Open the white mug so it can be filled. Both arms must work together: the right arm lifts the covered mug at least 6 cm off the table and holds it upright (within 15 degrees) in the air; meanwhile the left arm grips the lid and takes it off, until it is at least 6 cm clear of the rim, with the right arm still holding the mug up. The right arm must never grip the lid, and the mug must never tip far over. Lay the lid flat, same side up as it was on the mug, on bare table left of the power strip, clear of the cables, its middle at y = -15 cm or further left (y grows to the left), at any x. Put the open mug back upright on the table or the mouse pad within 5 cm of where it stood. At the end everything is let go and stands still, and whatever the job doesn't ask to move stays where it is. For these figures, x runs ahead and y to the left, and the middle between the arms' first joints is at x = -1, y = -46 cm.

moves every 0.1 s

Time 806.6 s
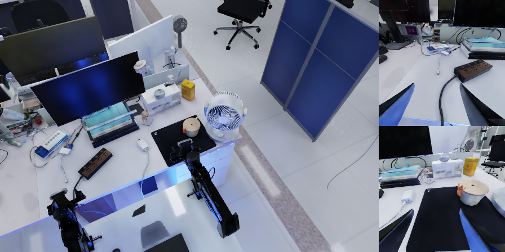C554 R482790428456523587590509543088 L344793361453525585587498549088

R504503505498503498500
R509507510495506496500
R514508515494510494500
R516505519495511494500
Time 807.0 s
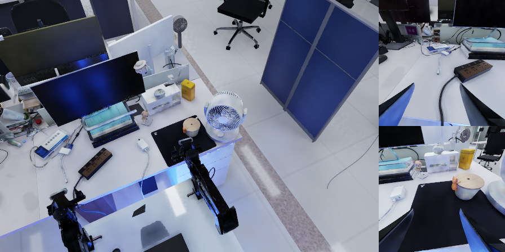C554 R485795431463532587593507537088 L344793361453525585587498549088

R517506520496512495500
R516506520498513496500
R515507520499513497500
R515506520500512498500
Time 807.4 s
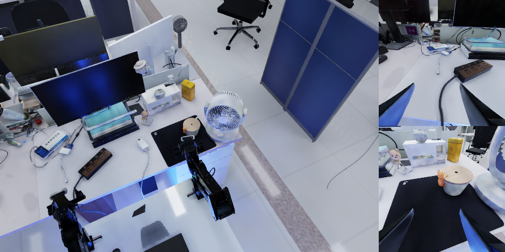C554 R492801438482543589598500520088 L344793361453525585587498549088

R510501514502508500500
R508500512503507501500
R508503511502507501500
R509505511501507501500
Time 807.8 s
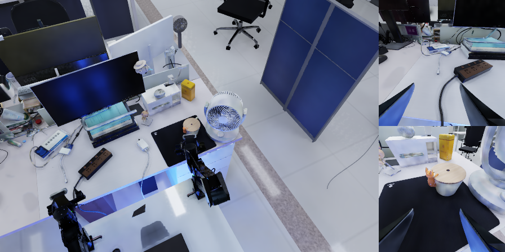C554 R495804442491543590599499511088 L344793361453525585587498549088

R507502510502506501500
R505500508502505501500
R505500507502505501500
R505501506502504501500
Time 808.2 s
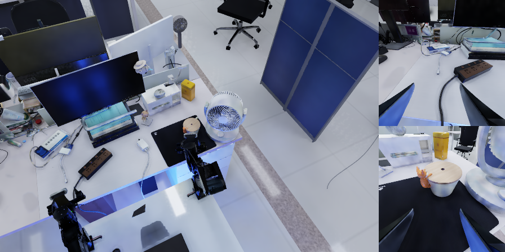C554 R497806444496543590600499505088 L344793361453525585587498549088

R505501506502504501500
R504501506502504501500
R503500504501503501500
R502498503
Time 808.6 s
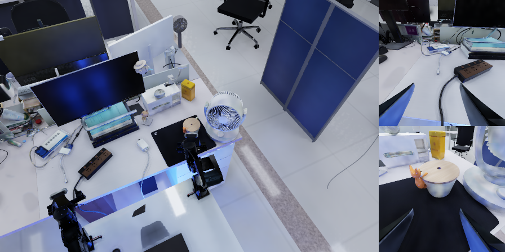C554 R498807446499543590600499502088 L344793361453525585587498549088

R501497502
R500497502
R499497501
R500498501
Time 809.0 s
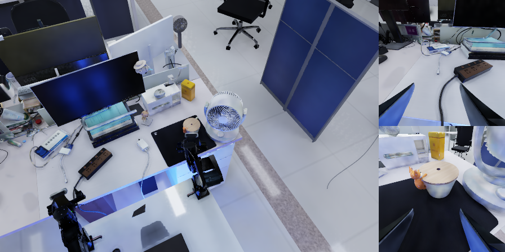C554 R499807446499543591600499501088 L344793361453525585587498549088

hold
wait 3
R500504509503500500500
R500509518505500500500
R498508524507499501500
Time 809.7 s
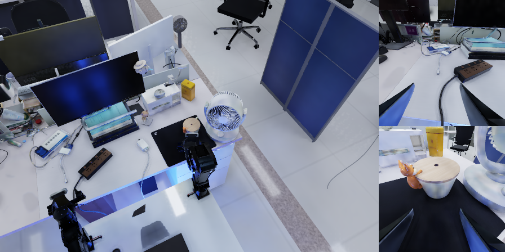C554 R499810449501543590600499500088 L344793361453525585587498549088

R497503527509499501500
R497501529509499501500
R498500527507499500500
R499499517504499500500
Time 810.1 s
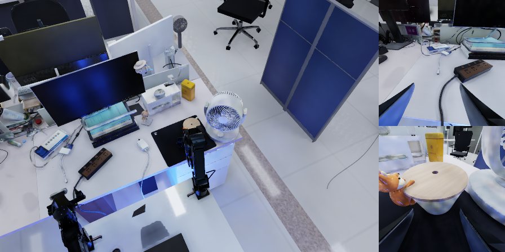C554 R499813459500535594600500499088 L344793361453525585587498549088

R499500513
R499502513
R499503513
R500505508
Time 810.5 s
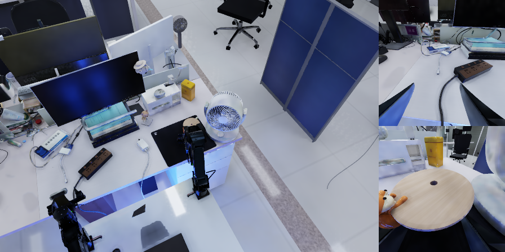C554 R499812465501533595600501499088 L344793361453525585587498549088

R500505506
R499505505
R499505506
R500505506
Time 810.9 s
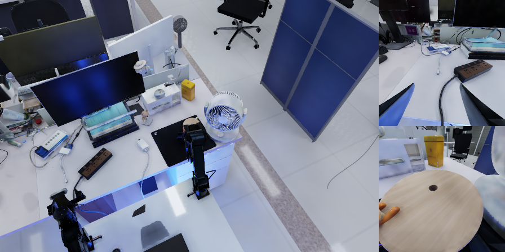C554 R499813469501533594600501499088 L344793361453525585587498549088

R500505505
R500504503
R499503501
R500503499
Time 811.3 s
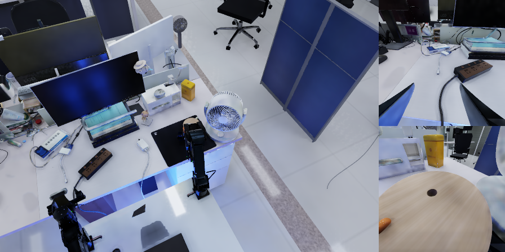C554 R499813471500533594600501499088 L344793361453525585587498549088

R500504498
R500503498
R500502498
R500502498
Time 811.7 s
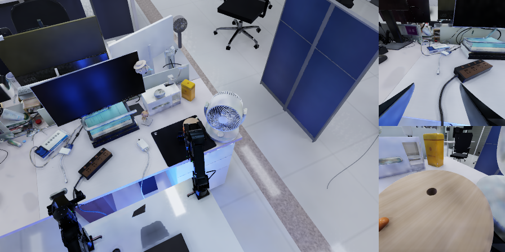C554 R499814471500534594600500499088 L344793361453525585587498549088

R499502498
hold
hold
hold
R500500500500499500460
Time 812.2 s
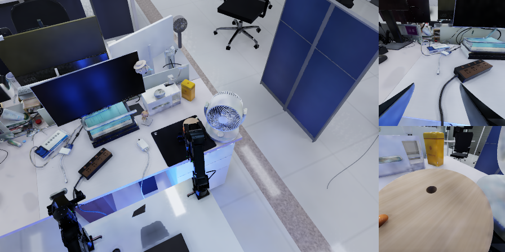C554 R499814470500534594600500500088 L344793361453525585587498549088

R500500500500500500460
R500500500501500500460
R501500500501500500460
R500500500500500500460
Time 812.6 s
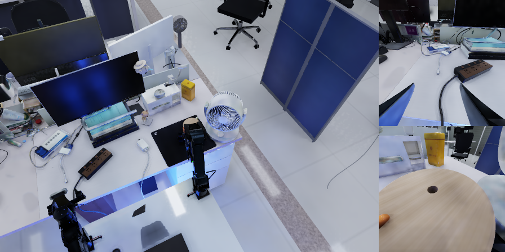C554 R498814470500534594600500500086 L344793361453525585587498549088

hold
hold
R500486500
R500472500
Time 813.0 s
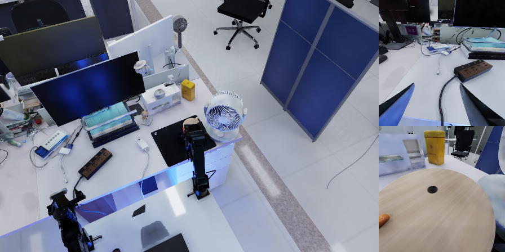C554 R498813469500537593600499501086 L344793361453525585587498549088

R500460501
R499452505504500501490
R499450506505500501490
R499465505504500501490
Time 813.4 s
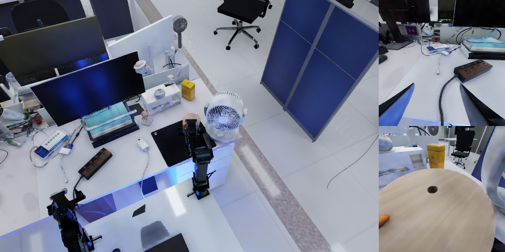C554 R498800469499537593600499501086 L344793361453525585587498549088

R493468501504498501490
R487463498504495501490
R477464497506491501490
R472473496506489502490
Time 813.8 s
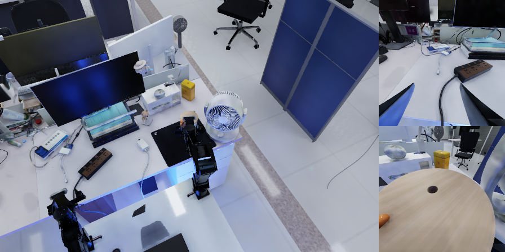C554 R494793466493538592600499508086 L344793361453525585587498549088

R470485492504488501490
R471486491505487502490
R470485491506487502490 L506496505500504497494
R470483492506488502490 L513492511501508494494
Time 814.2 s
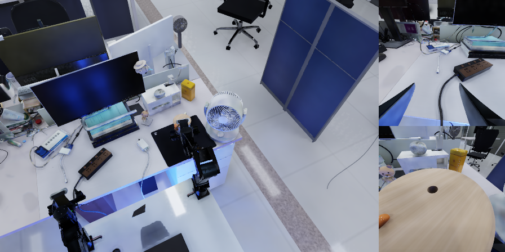C554 R485794461480540589597499522086 L344794361453527584587497549086

R469483492506488502490 L519484517502512492489
R470483492506488503490 L522478519504514491492
R470484491506488503490 L523478520504514491488
R470484491506487503490 L523479520503514490492
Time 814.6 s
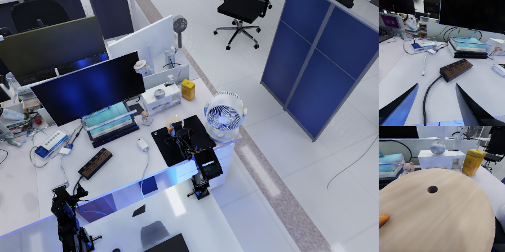C554 R473794455465540585592500539086 L352789368473531591593485533070

R469484491506487503490 L523479520503514490488
R469483491506487503490 L523479519504514490492
R468482491506488504490 L524479519504515490488
R468482491506488504490 L523479519503515490492
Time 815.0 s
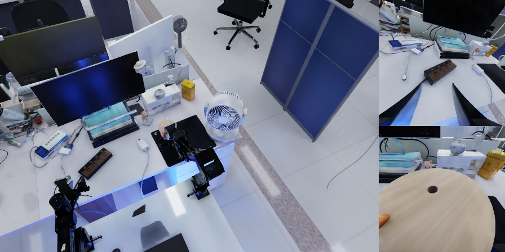C554 R463794450452540578585500553086 L360784375493532595594471517056

R468482492506487504490 L524479520503515490488
R467481492506487505490 L524479519503515490491
R466479493507487505490 L524479519504514490488
R466478492507487506490 L524478519504514490492
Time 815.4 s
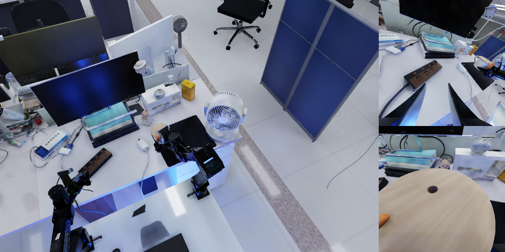C554 R453795444440541568575500566086 L369779382514530594591458500041

R466478493507487506490 L524480519503514490490
R466478492506487506490 L523480519503514490493
R465478491506487506490 L524483520502514490492
R465478491506487506490 L524484521502513491495
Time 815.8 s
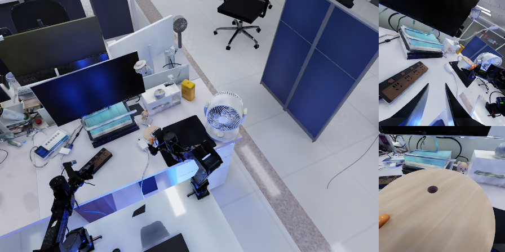C554 R443795439430541558564501577086 L377774389533527590583447486030

R465479491506487506490 L525486521501512491494
R466479491506487506490 L524488521501511491500
R465479490506487506490 L524490521500511491500
R465479490505486506490 L523491521500511491500
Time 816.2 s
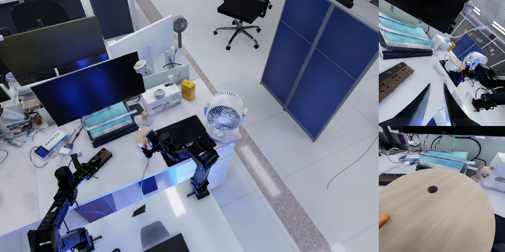C554 R433795434422541546552501586086 L386773397547524585574437476025

R465479489505486507490 L523491522499510491500
R466479489505487507490 L523493521499509492500
R475480493505491506490 L515493513500506495500
R477479495505492507490 L513494511501506495500
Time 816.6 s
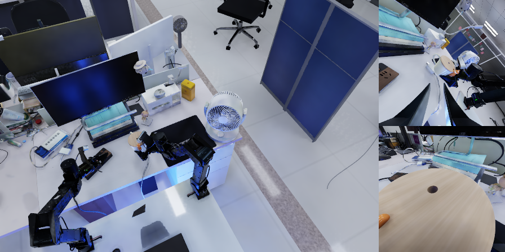C554 R424795430416541536540502592086 L392773404557522579566430472025

R478480496504492506490 L513495512500506495500
R478482494504492506490 L513496512500506495500
R481481495504493506490 L510495509501504497500
R483482497504494506490 L509494508501503497500
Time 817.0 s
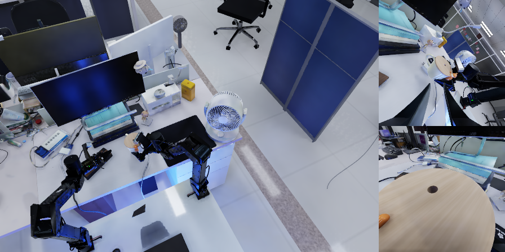C554 R419795427414541530533502594086 L396773408562521576561426471025

R484481498504495506490 L508494507501503498500
R485481498504495506490 L507495507501503498500
R486482497504495506490 L507495506501504498500
R486482498504495506490 L507495506501504498500
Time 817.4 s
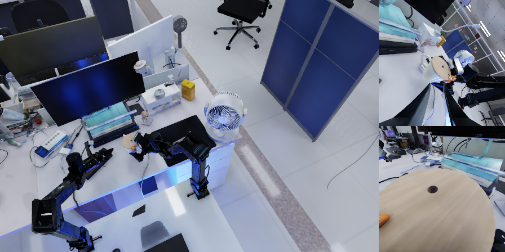C554 R417795426412540526530502595086 L398773410564520574558425470025

R486482498503495506490 L507495505501503498500
R488482499503496506490 L505495503
R491482500503497506490 L503495501
R492483500503498506490 L502495501
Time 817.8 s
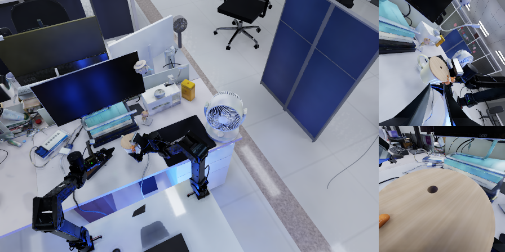C554 R415795426412540524527502596086 L399773411565520573557424469025

R492483501504498506490 L502495501
R492483501504498506490 L501495501
R492482501504498506490 L501495501
R493484501503499505490 L501496500
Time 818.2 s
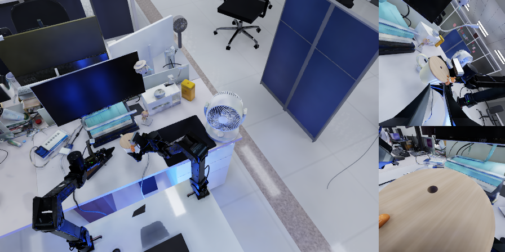C554 R414793426410537524526501596086 L400772411566519573557424468025

R496489501502499504490 L501498500
R499495500
R500497501
hold
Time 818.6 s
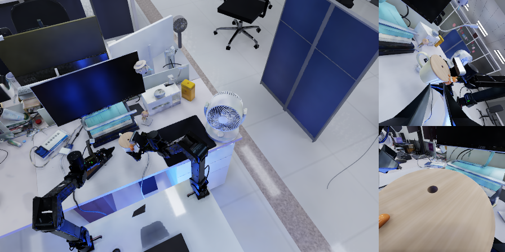C554 R413791426409534524525501597086 L400772411566518573557424468025

hold
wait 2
L501500501498500496500
L502501501495500492500
L504502502492499487500
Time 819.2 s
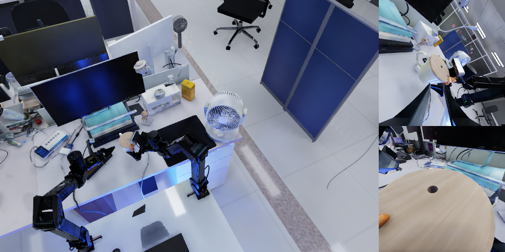C554 R413791426409534524525501597086 L400772412567517572552420470025

L505503502491498484500
L506504503490498482500
L505504503489498482500
L505503503489498482500
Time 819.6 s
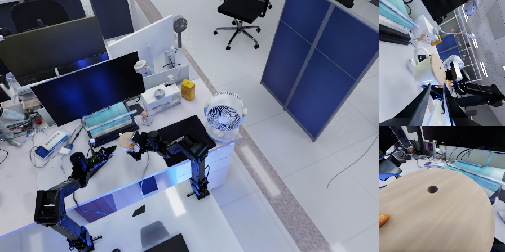C554 R413791426409534524525501597086 L402773413568511572534408481025

L505503502489498482500
L505504503489498481500
L504504504489497481500
L503503504490497483500
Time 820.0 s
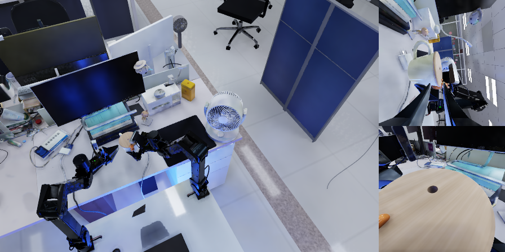C554 R413791426409534524525501597086 L405774414569504572513401494025

L503502504491497484500
L505502506493497489500
L507502509495497493500
L506500510498498497500
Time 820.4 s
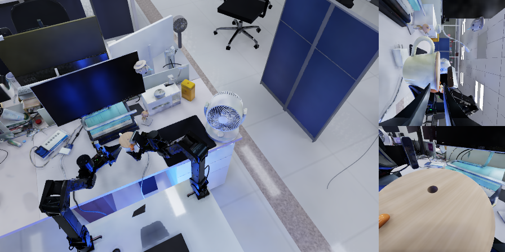C554 R413791426409534524525501597086 L408775416569501573501400501025

L504500509
L501500505
R498500496 L500500503
R498499495 L500497502
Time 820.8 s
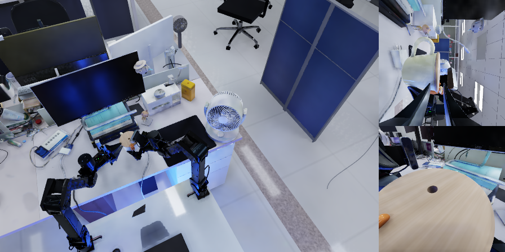C554 R414791427410534526528500596086 L408775418568501573500400502025

R498499495 L500495502
R498500495 L501494501
R498501495 L500492501
R498501495 L501490502
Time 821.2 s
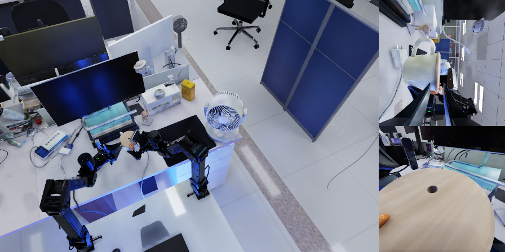C554 R414790427410534526528500596086 L408774418568502573500400503025

R499501496 L501489502
R499502496 L503490503498499503500
R499502496 L504491505495499507500
R499502496 L506492506492499511500
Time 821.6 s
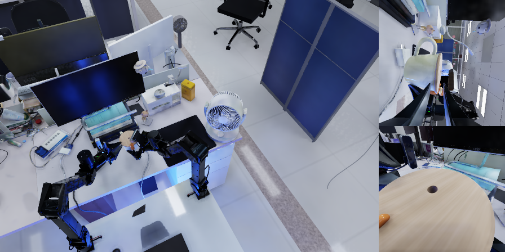C554 R414790428410533527529500596086 L408774419567512573505401512025

R499503495 L507492507491500512500
R498502494499497499490 L506493505495500509500
R498502492499496499490 L507493503497501507500
R497502491499496499490 L507492503497501507500
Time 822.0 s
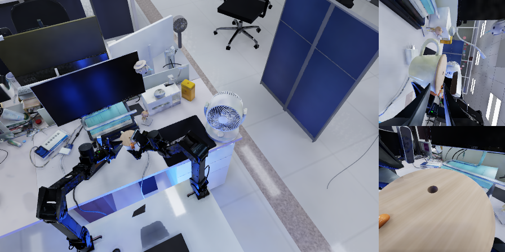C554 R414790429411535529531500595086 L409774420565528571515404524025

R497500491500495500490 L506492502499501505492
R496500491500495500490 L505492501503501502492
R496500491500495500490 L505491501505502500477
R496500491500495500490 L505488501505502500481
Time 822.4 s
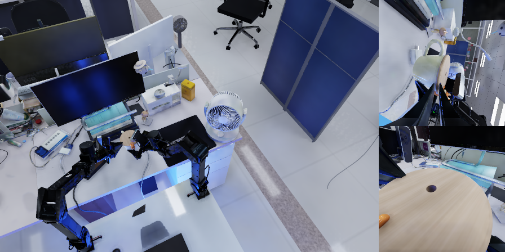C554 R415791429411535529531500595086 L409775420563533570518406528009

R496500490500494500490 L506486501506502499491
R495497491500495502490 L506487501506502499493
R502498508500504501490 L501495500502501500493
R507501521501511499490 L500498499500500500493
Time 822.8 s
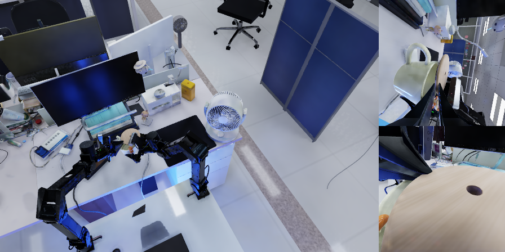C554 R412790423408534519520501598086 L410772420565529570518404523008

R506503517500509498490
R503502508500504499490
R502501504
R501501503
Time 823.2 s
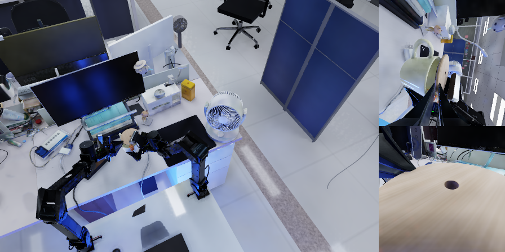C554 R413790426409534523525500597086 L410772420565529570518404523008

R501501502
hold
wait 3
L492499503
L485497505
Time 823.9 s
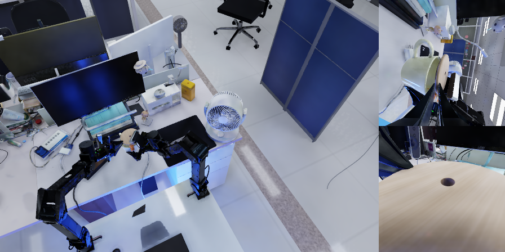C554 R413790426409535524525500597086 L409771420565529571518404523008

L479490507
L479487507
L480480506
L481474505
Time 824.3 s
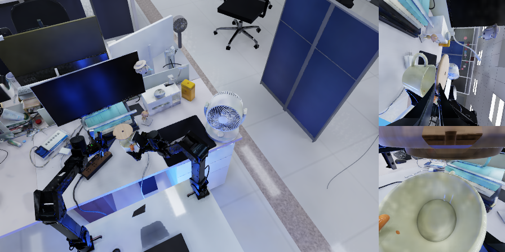C554 R413790426409535524525500597086 L401764424564528571518404522008

L488481503
L492479500
L493473498
L492469499
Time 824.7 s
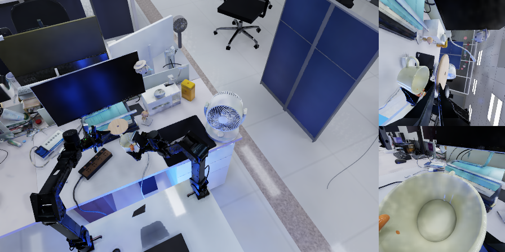C554 R413790426409535524525500597086 L397754425564529571518404523008

L486480492500498501493
L481493486498496501493
L478504482497494501493
L478512482497494501493
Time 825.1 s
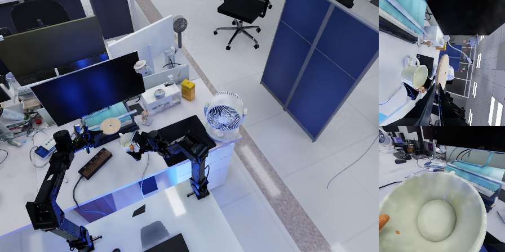C554 R413790426409535524525500597086 L391750421560530574518404524008

L479517482497494501493
L478516483497493501493
R509500505500505500490 L478515483498493501493
R519500510500509500490 L478514483498494501493
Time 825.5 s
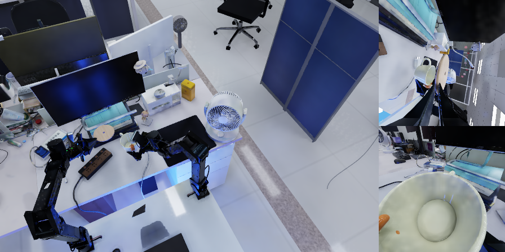C554 R415791427410535526528500596086 L382756413553533578516406529008

R527500515500512500490 L479515483498494501493
R528498516500513501490 L480514482498494501493
R528498516500514501490 L480515481498494501493
R528497515500514501490 L479515482498494501493
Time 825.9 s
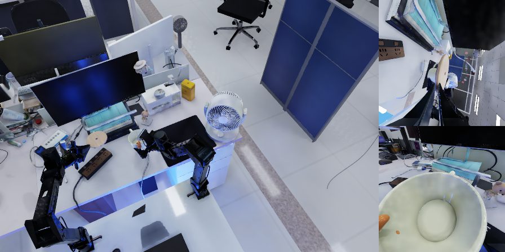C554 R425791432415535540543500590086 L373760406545536582514407533008

R529497516501514501490 L480516482498495500493
R529498516501513501490 L481515482497495500493
R529500516500514500490 L481515481497495500493
R529499516500514500490 L481515481498495500493
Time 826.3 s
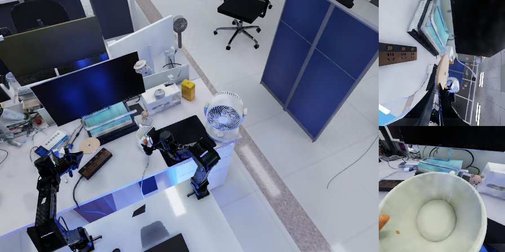C554 R435790437422535552555500583086 L366764400538538584512407536008

R529499515500514501490 L481516481498495500493
R530502515499514500490 L482515481498495500493
R530501515499513500490 L482515481498495500493
R530500515500514500490 L482516481497496500493
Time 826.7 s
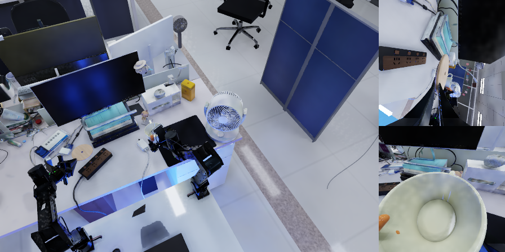C554 R445790443431535564568500573086 L358769393530540587510408539008

R530501515500514500490 L481516481497496500493
R530502515500514500490 L482515481498496500493
R531501515500514500490 L483515481498495500493
R531501514500514500490 L483515481498495500493
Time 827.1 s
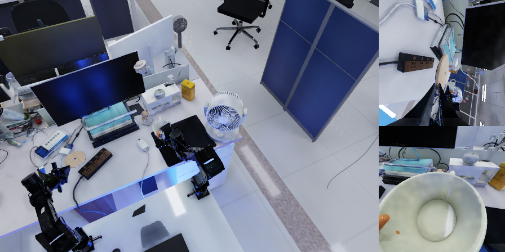C554 R457789449444534576580499560086 L349775385521543588507410543008

R531501514499514500490 L482516481498495500493
R531501514499514501490 L482516481498496499493
R531502514500514501490 L483515482498496499493
R530501514500514500490 L483515482498496499493
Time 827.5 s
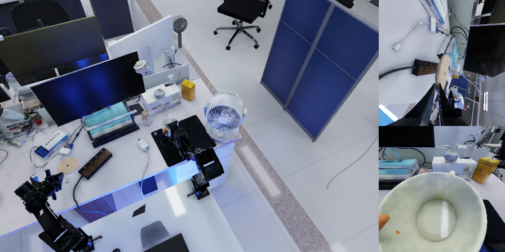C554 R468790455457535583589500546086 L340780378513546588504411546008

R530499515501514500490 L483516481498496499493
R530499515501514500490 L483516481498496499493
R531498516501514501490 L484516482498496499493
R531497516501514501490 L484515482499496499493
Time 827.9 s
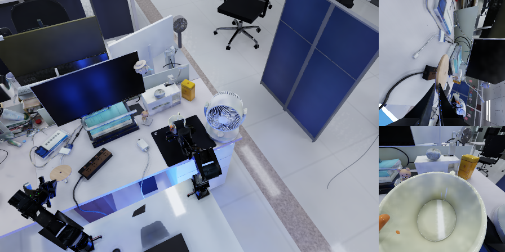C554 R478791460470536588595499532086 L332785371505549587501413549008

R530495516501514501490 L484515482499495499493
R530496516502515501490 L484515482499495499493
R530498516501515500490 L484516482499496499493
R531499516501515500490 L485516482499496498493
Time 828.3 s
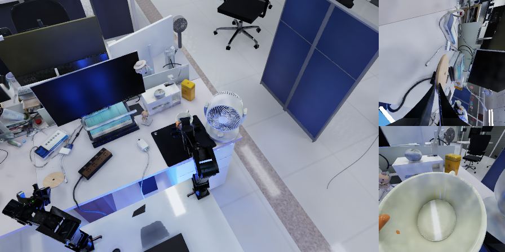C554 R489791465485536592599499516086 L324790364497551586498414551008

R529502515502514500490 L487519483499497498493
R528509513502513501490 L489520485500497499493
R520517509502509501490 L491523486
R514521506502507501490 L491523487501499499493
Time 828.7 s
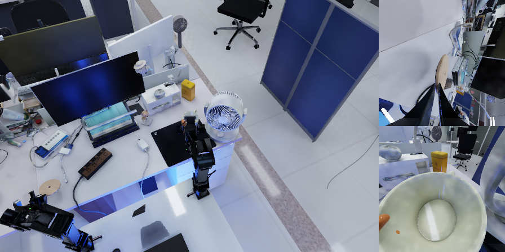C554 R497796469497536593600499504086 L319798358493553584495415553008

R507525503502504500490 L493525489
R505525502503503500490 L496527491502500500493
R504523501503502500490 L499526492
R504518500503502500490 L500522494
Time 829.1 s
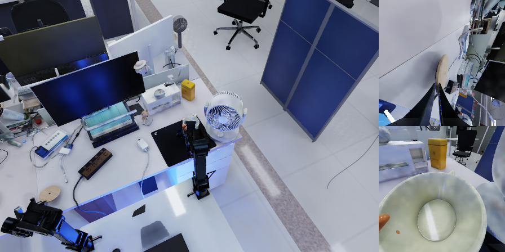C554 R497808470497537593600499503086 L316808353491554584494416553008

R504513500503502500490 L500517496
R504509500503502500490 L501513498
R504508500503502500490 L502512497
R503507499502502500490 L503513496
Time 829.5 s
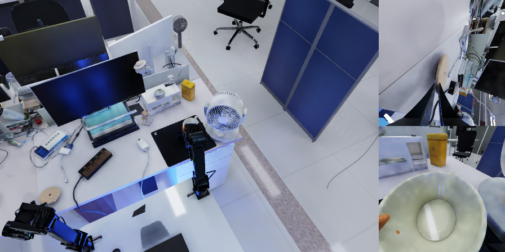C554 R497813470497536593600500503086 L315811353492550586497413550008

R503506498 L503515495498500497493
R504505498 L503516495497499497493
R504503498 L503516494496499497493
R504501498 L503515494495498497493
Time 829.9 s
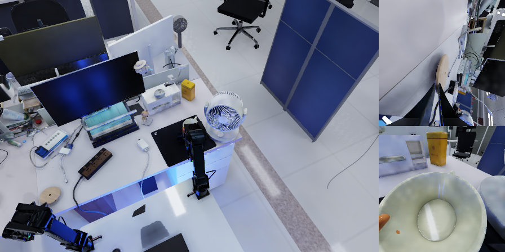C554 R497814471497534594600500503086 L315812353492547588497412547008

R504501498 L504514494494498497493
R504501497500502500514 L504513495494498497514
R504502497 L504511495493498497513
R504501498 L504507497495499496510
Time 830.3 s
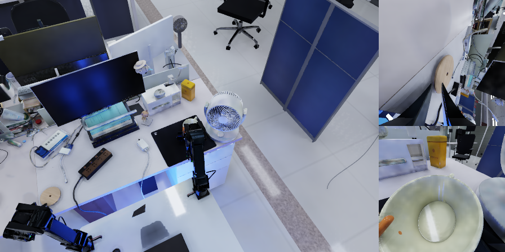C554 R497813471497532595600500503087 L315814352491552585497414551019

R503505497 L504500501499500497500
R503506497497502499500 L504501501500500497500
R503506497498502499500 L505502500500500497500
R503506497 L504503500500500497500
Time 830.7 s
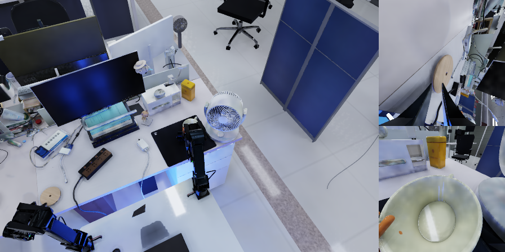C554 R498813471498532595600500502088 L315814352491552585496415552019

R502505498 L504503500
R502504498 L505503500
R502504499 L504502500
R502504499 L504502499
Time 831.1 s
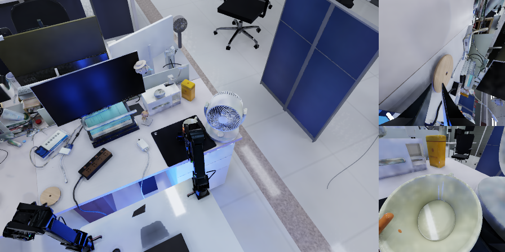C554 R498813470499533595600500501088 L315814352492552585495415552019

R502503499 L503502500
L502501500
hold
hold
hold
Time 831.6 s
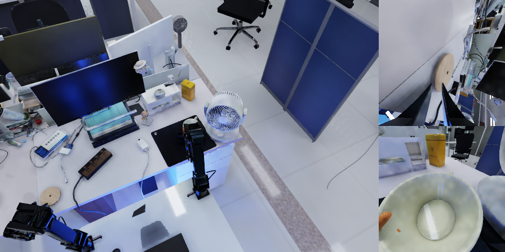C554 R498814470499533594600500501088 L316814352493553585494415552019

R501500489 L501497495
R501498479 L501493489
R499493475 L501486487
R496487477503498501500 L501480487
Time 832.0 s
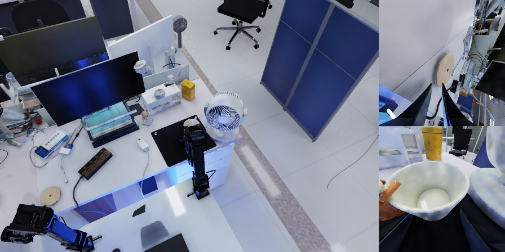C554 R501816461503537593600497498088 L316812348492553584493415553019

R492482478504496502500 L502471492
R490479479503494503500 L503463496
R490470477501491503500 L503458499
R489464475498488502500 L503458499
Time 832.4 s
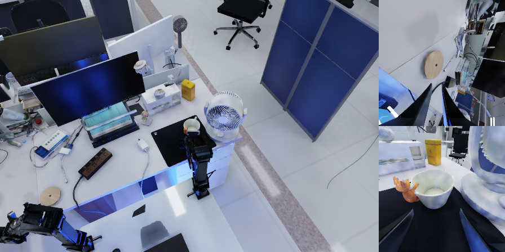C554 R501805453501534594600499500088 L316798346492553584495415553019

R488463472495486501500 L503463499
R489468469491485500500 L502467499
R489476474491486500500 L502475499
R489482479492488500500 L502480500
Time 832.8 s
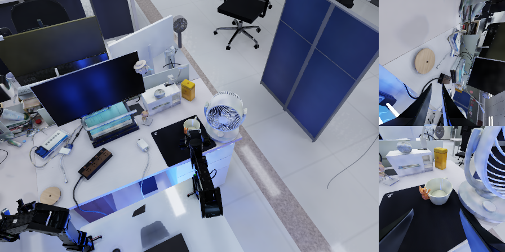C554 R501793443491540591599499510088 L316788346493553584494415553019

R489490488496491501500 L502488500
R490492496500493501500 L501493500
R490494500501494502500 L500497500
R490491502503494502500 L499497501
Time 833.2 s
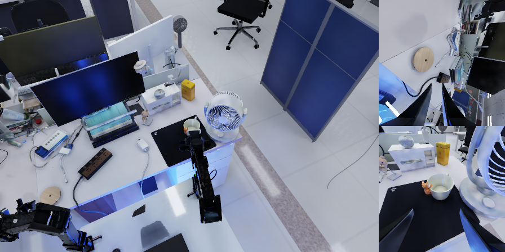C554 R501793441489544589599498513088 L317786346493553584493415553019

R490490502503495502500 L499497501
R490490502503495502500 L499497501
R492491502503496502500 L499497501
R495494502502498501500 L499498500
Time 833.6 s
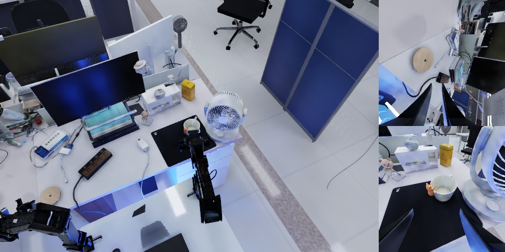C554 R499792441485543589599500516088 L317786346493553585494415552019

R498496501
R499498501
hold
hold
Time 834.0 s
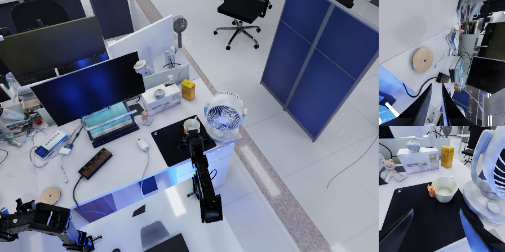C554 R498791441484542589598500518088 L316786346493552585494415552019

hold
hold
hold
hold
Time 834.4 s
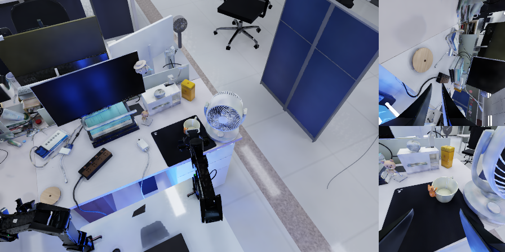C554 R498791441484542589598500518088 L316786346493552585494415552019

hold
hold
hold
hold
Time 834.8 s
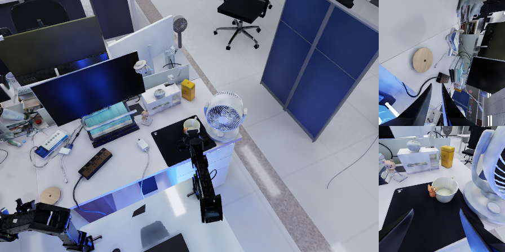C554 R498791441484542589598500518088 L316786346493552585494415552019

hold
hold
hold
hold
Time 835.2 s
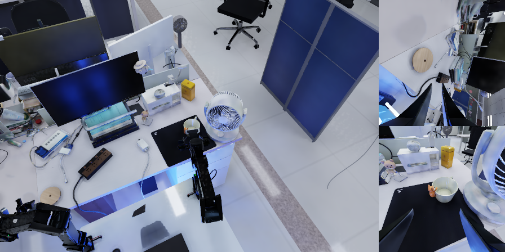C554 R498791441484542589598500518088 L316786346493552585494415552019

done
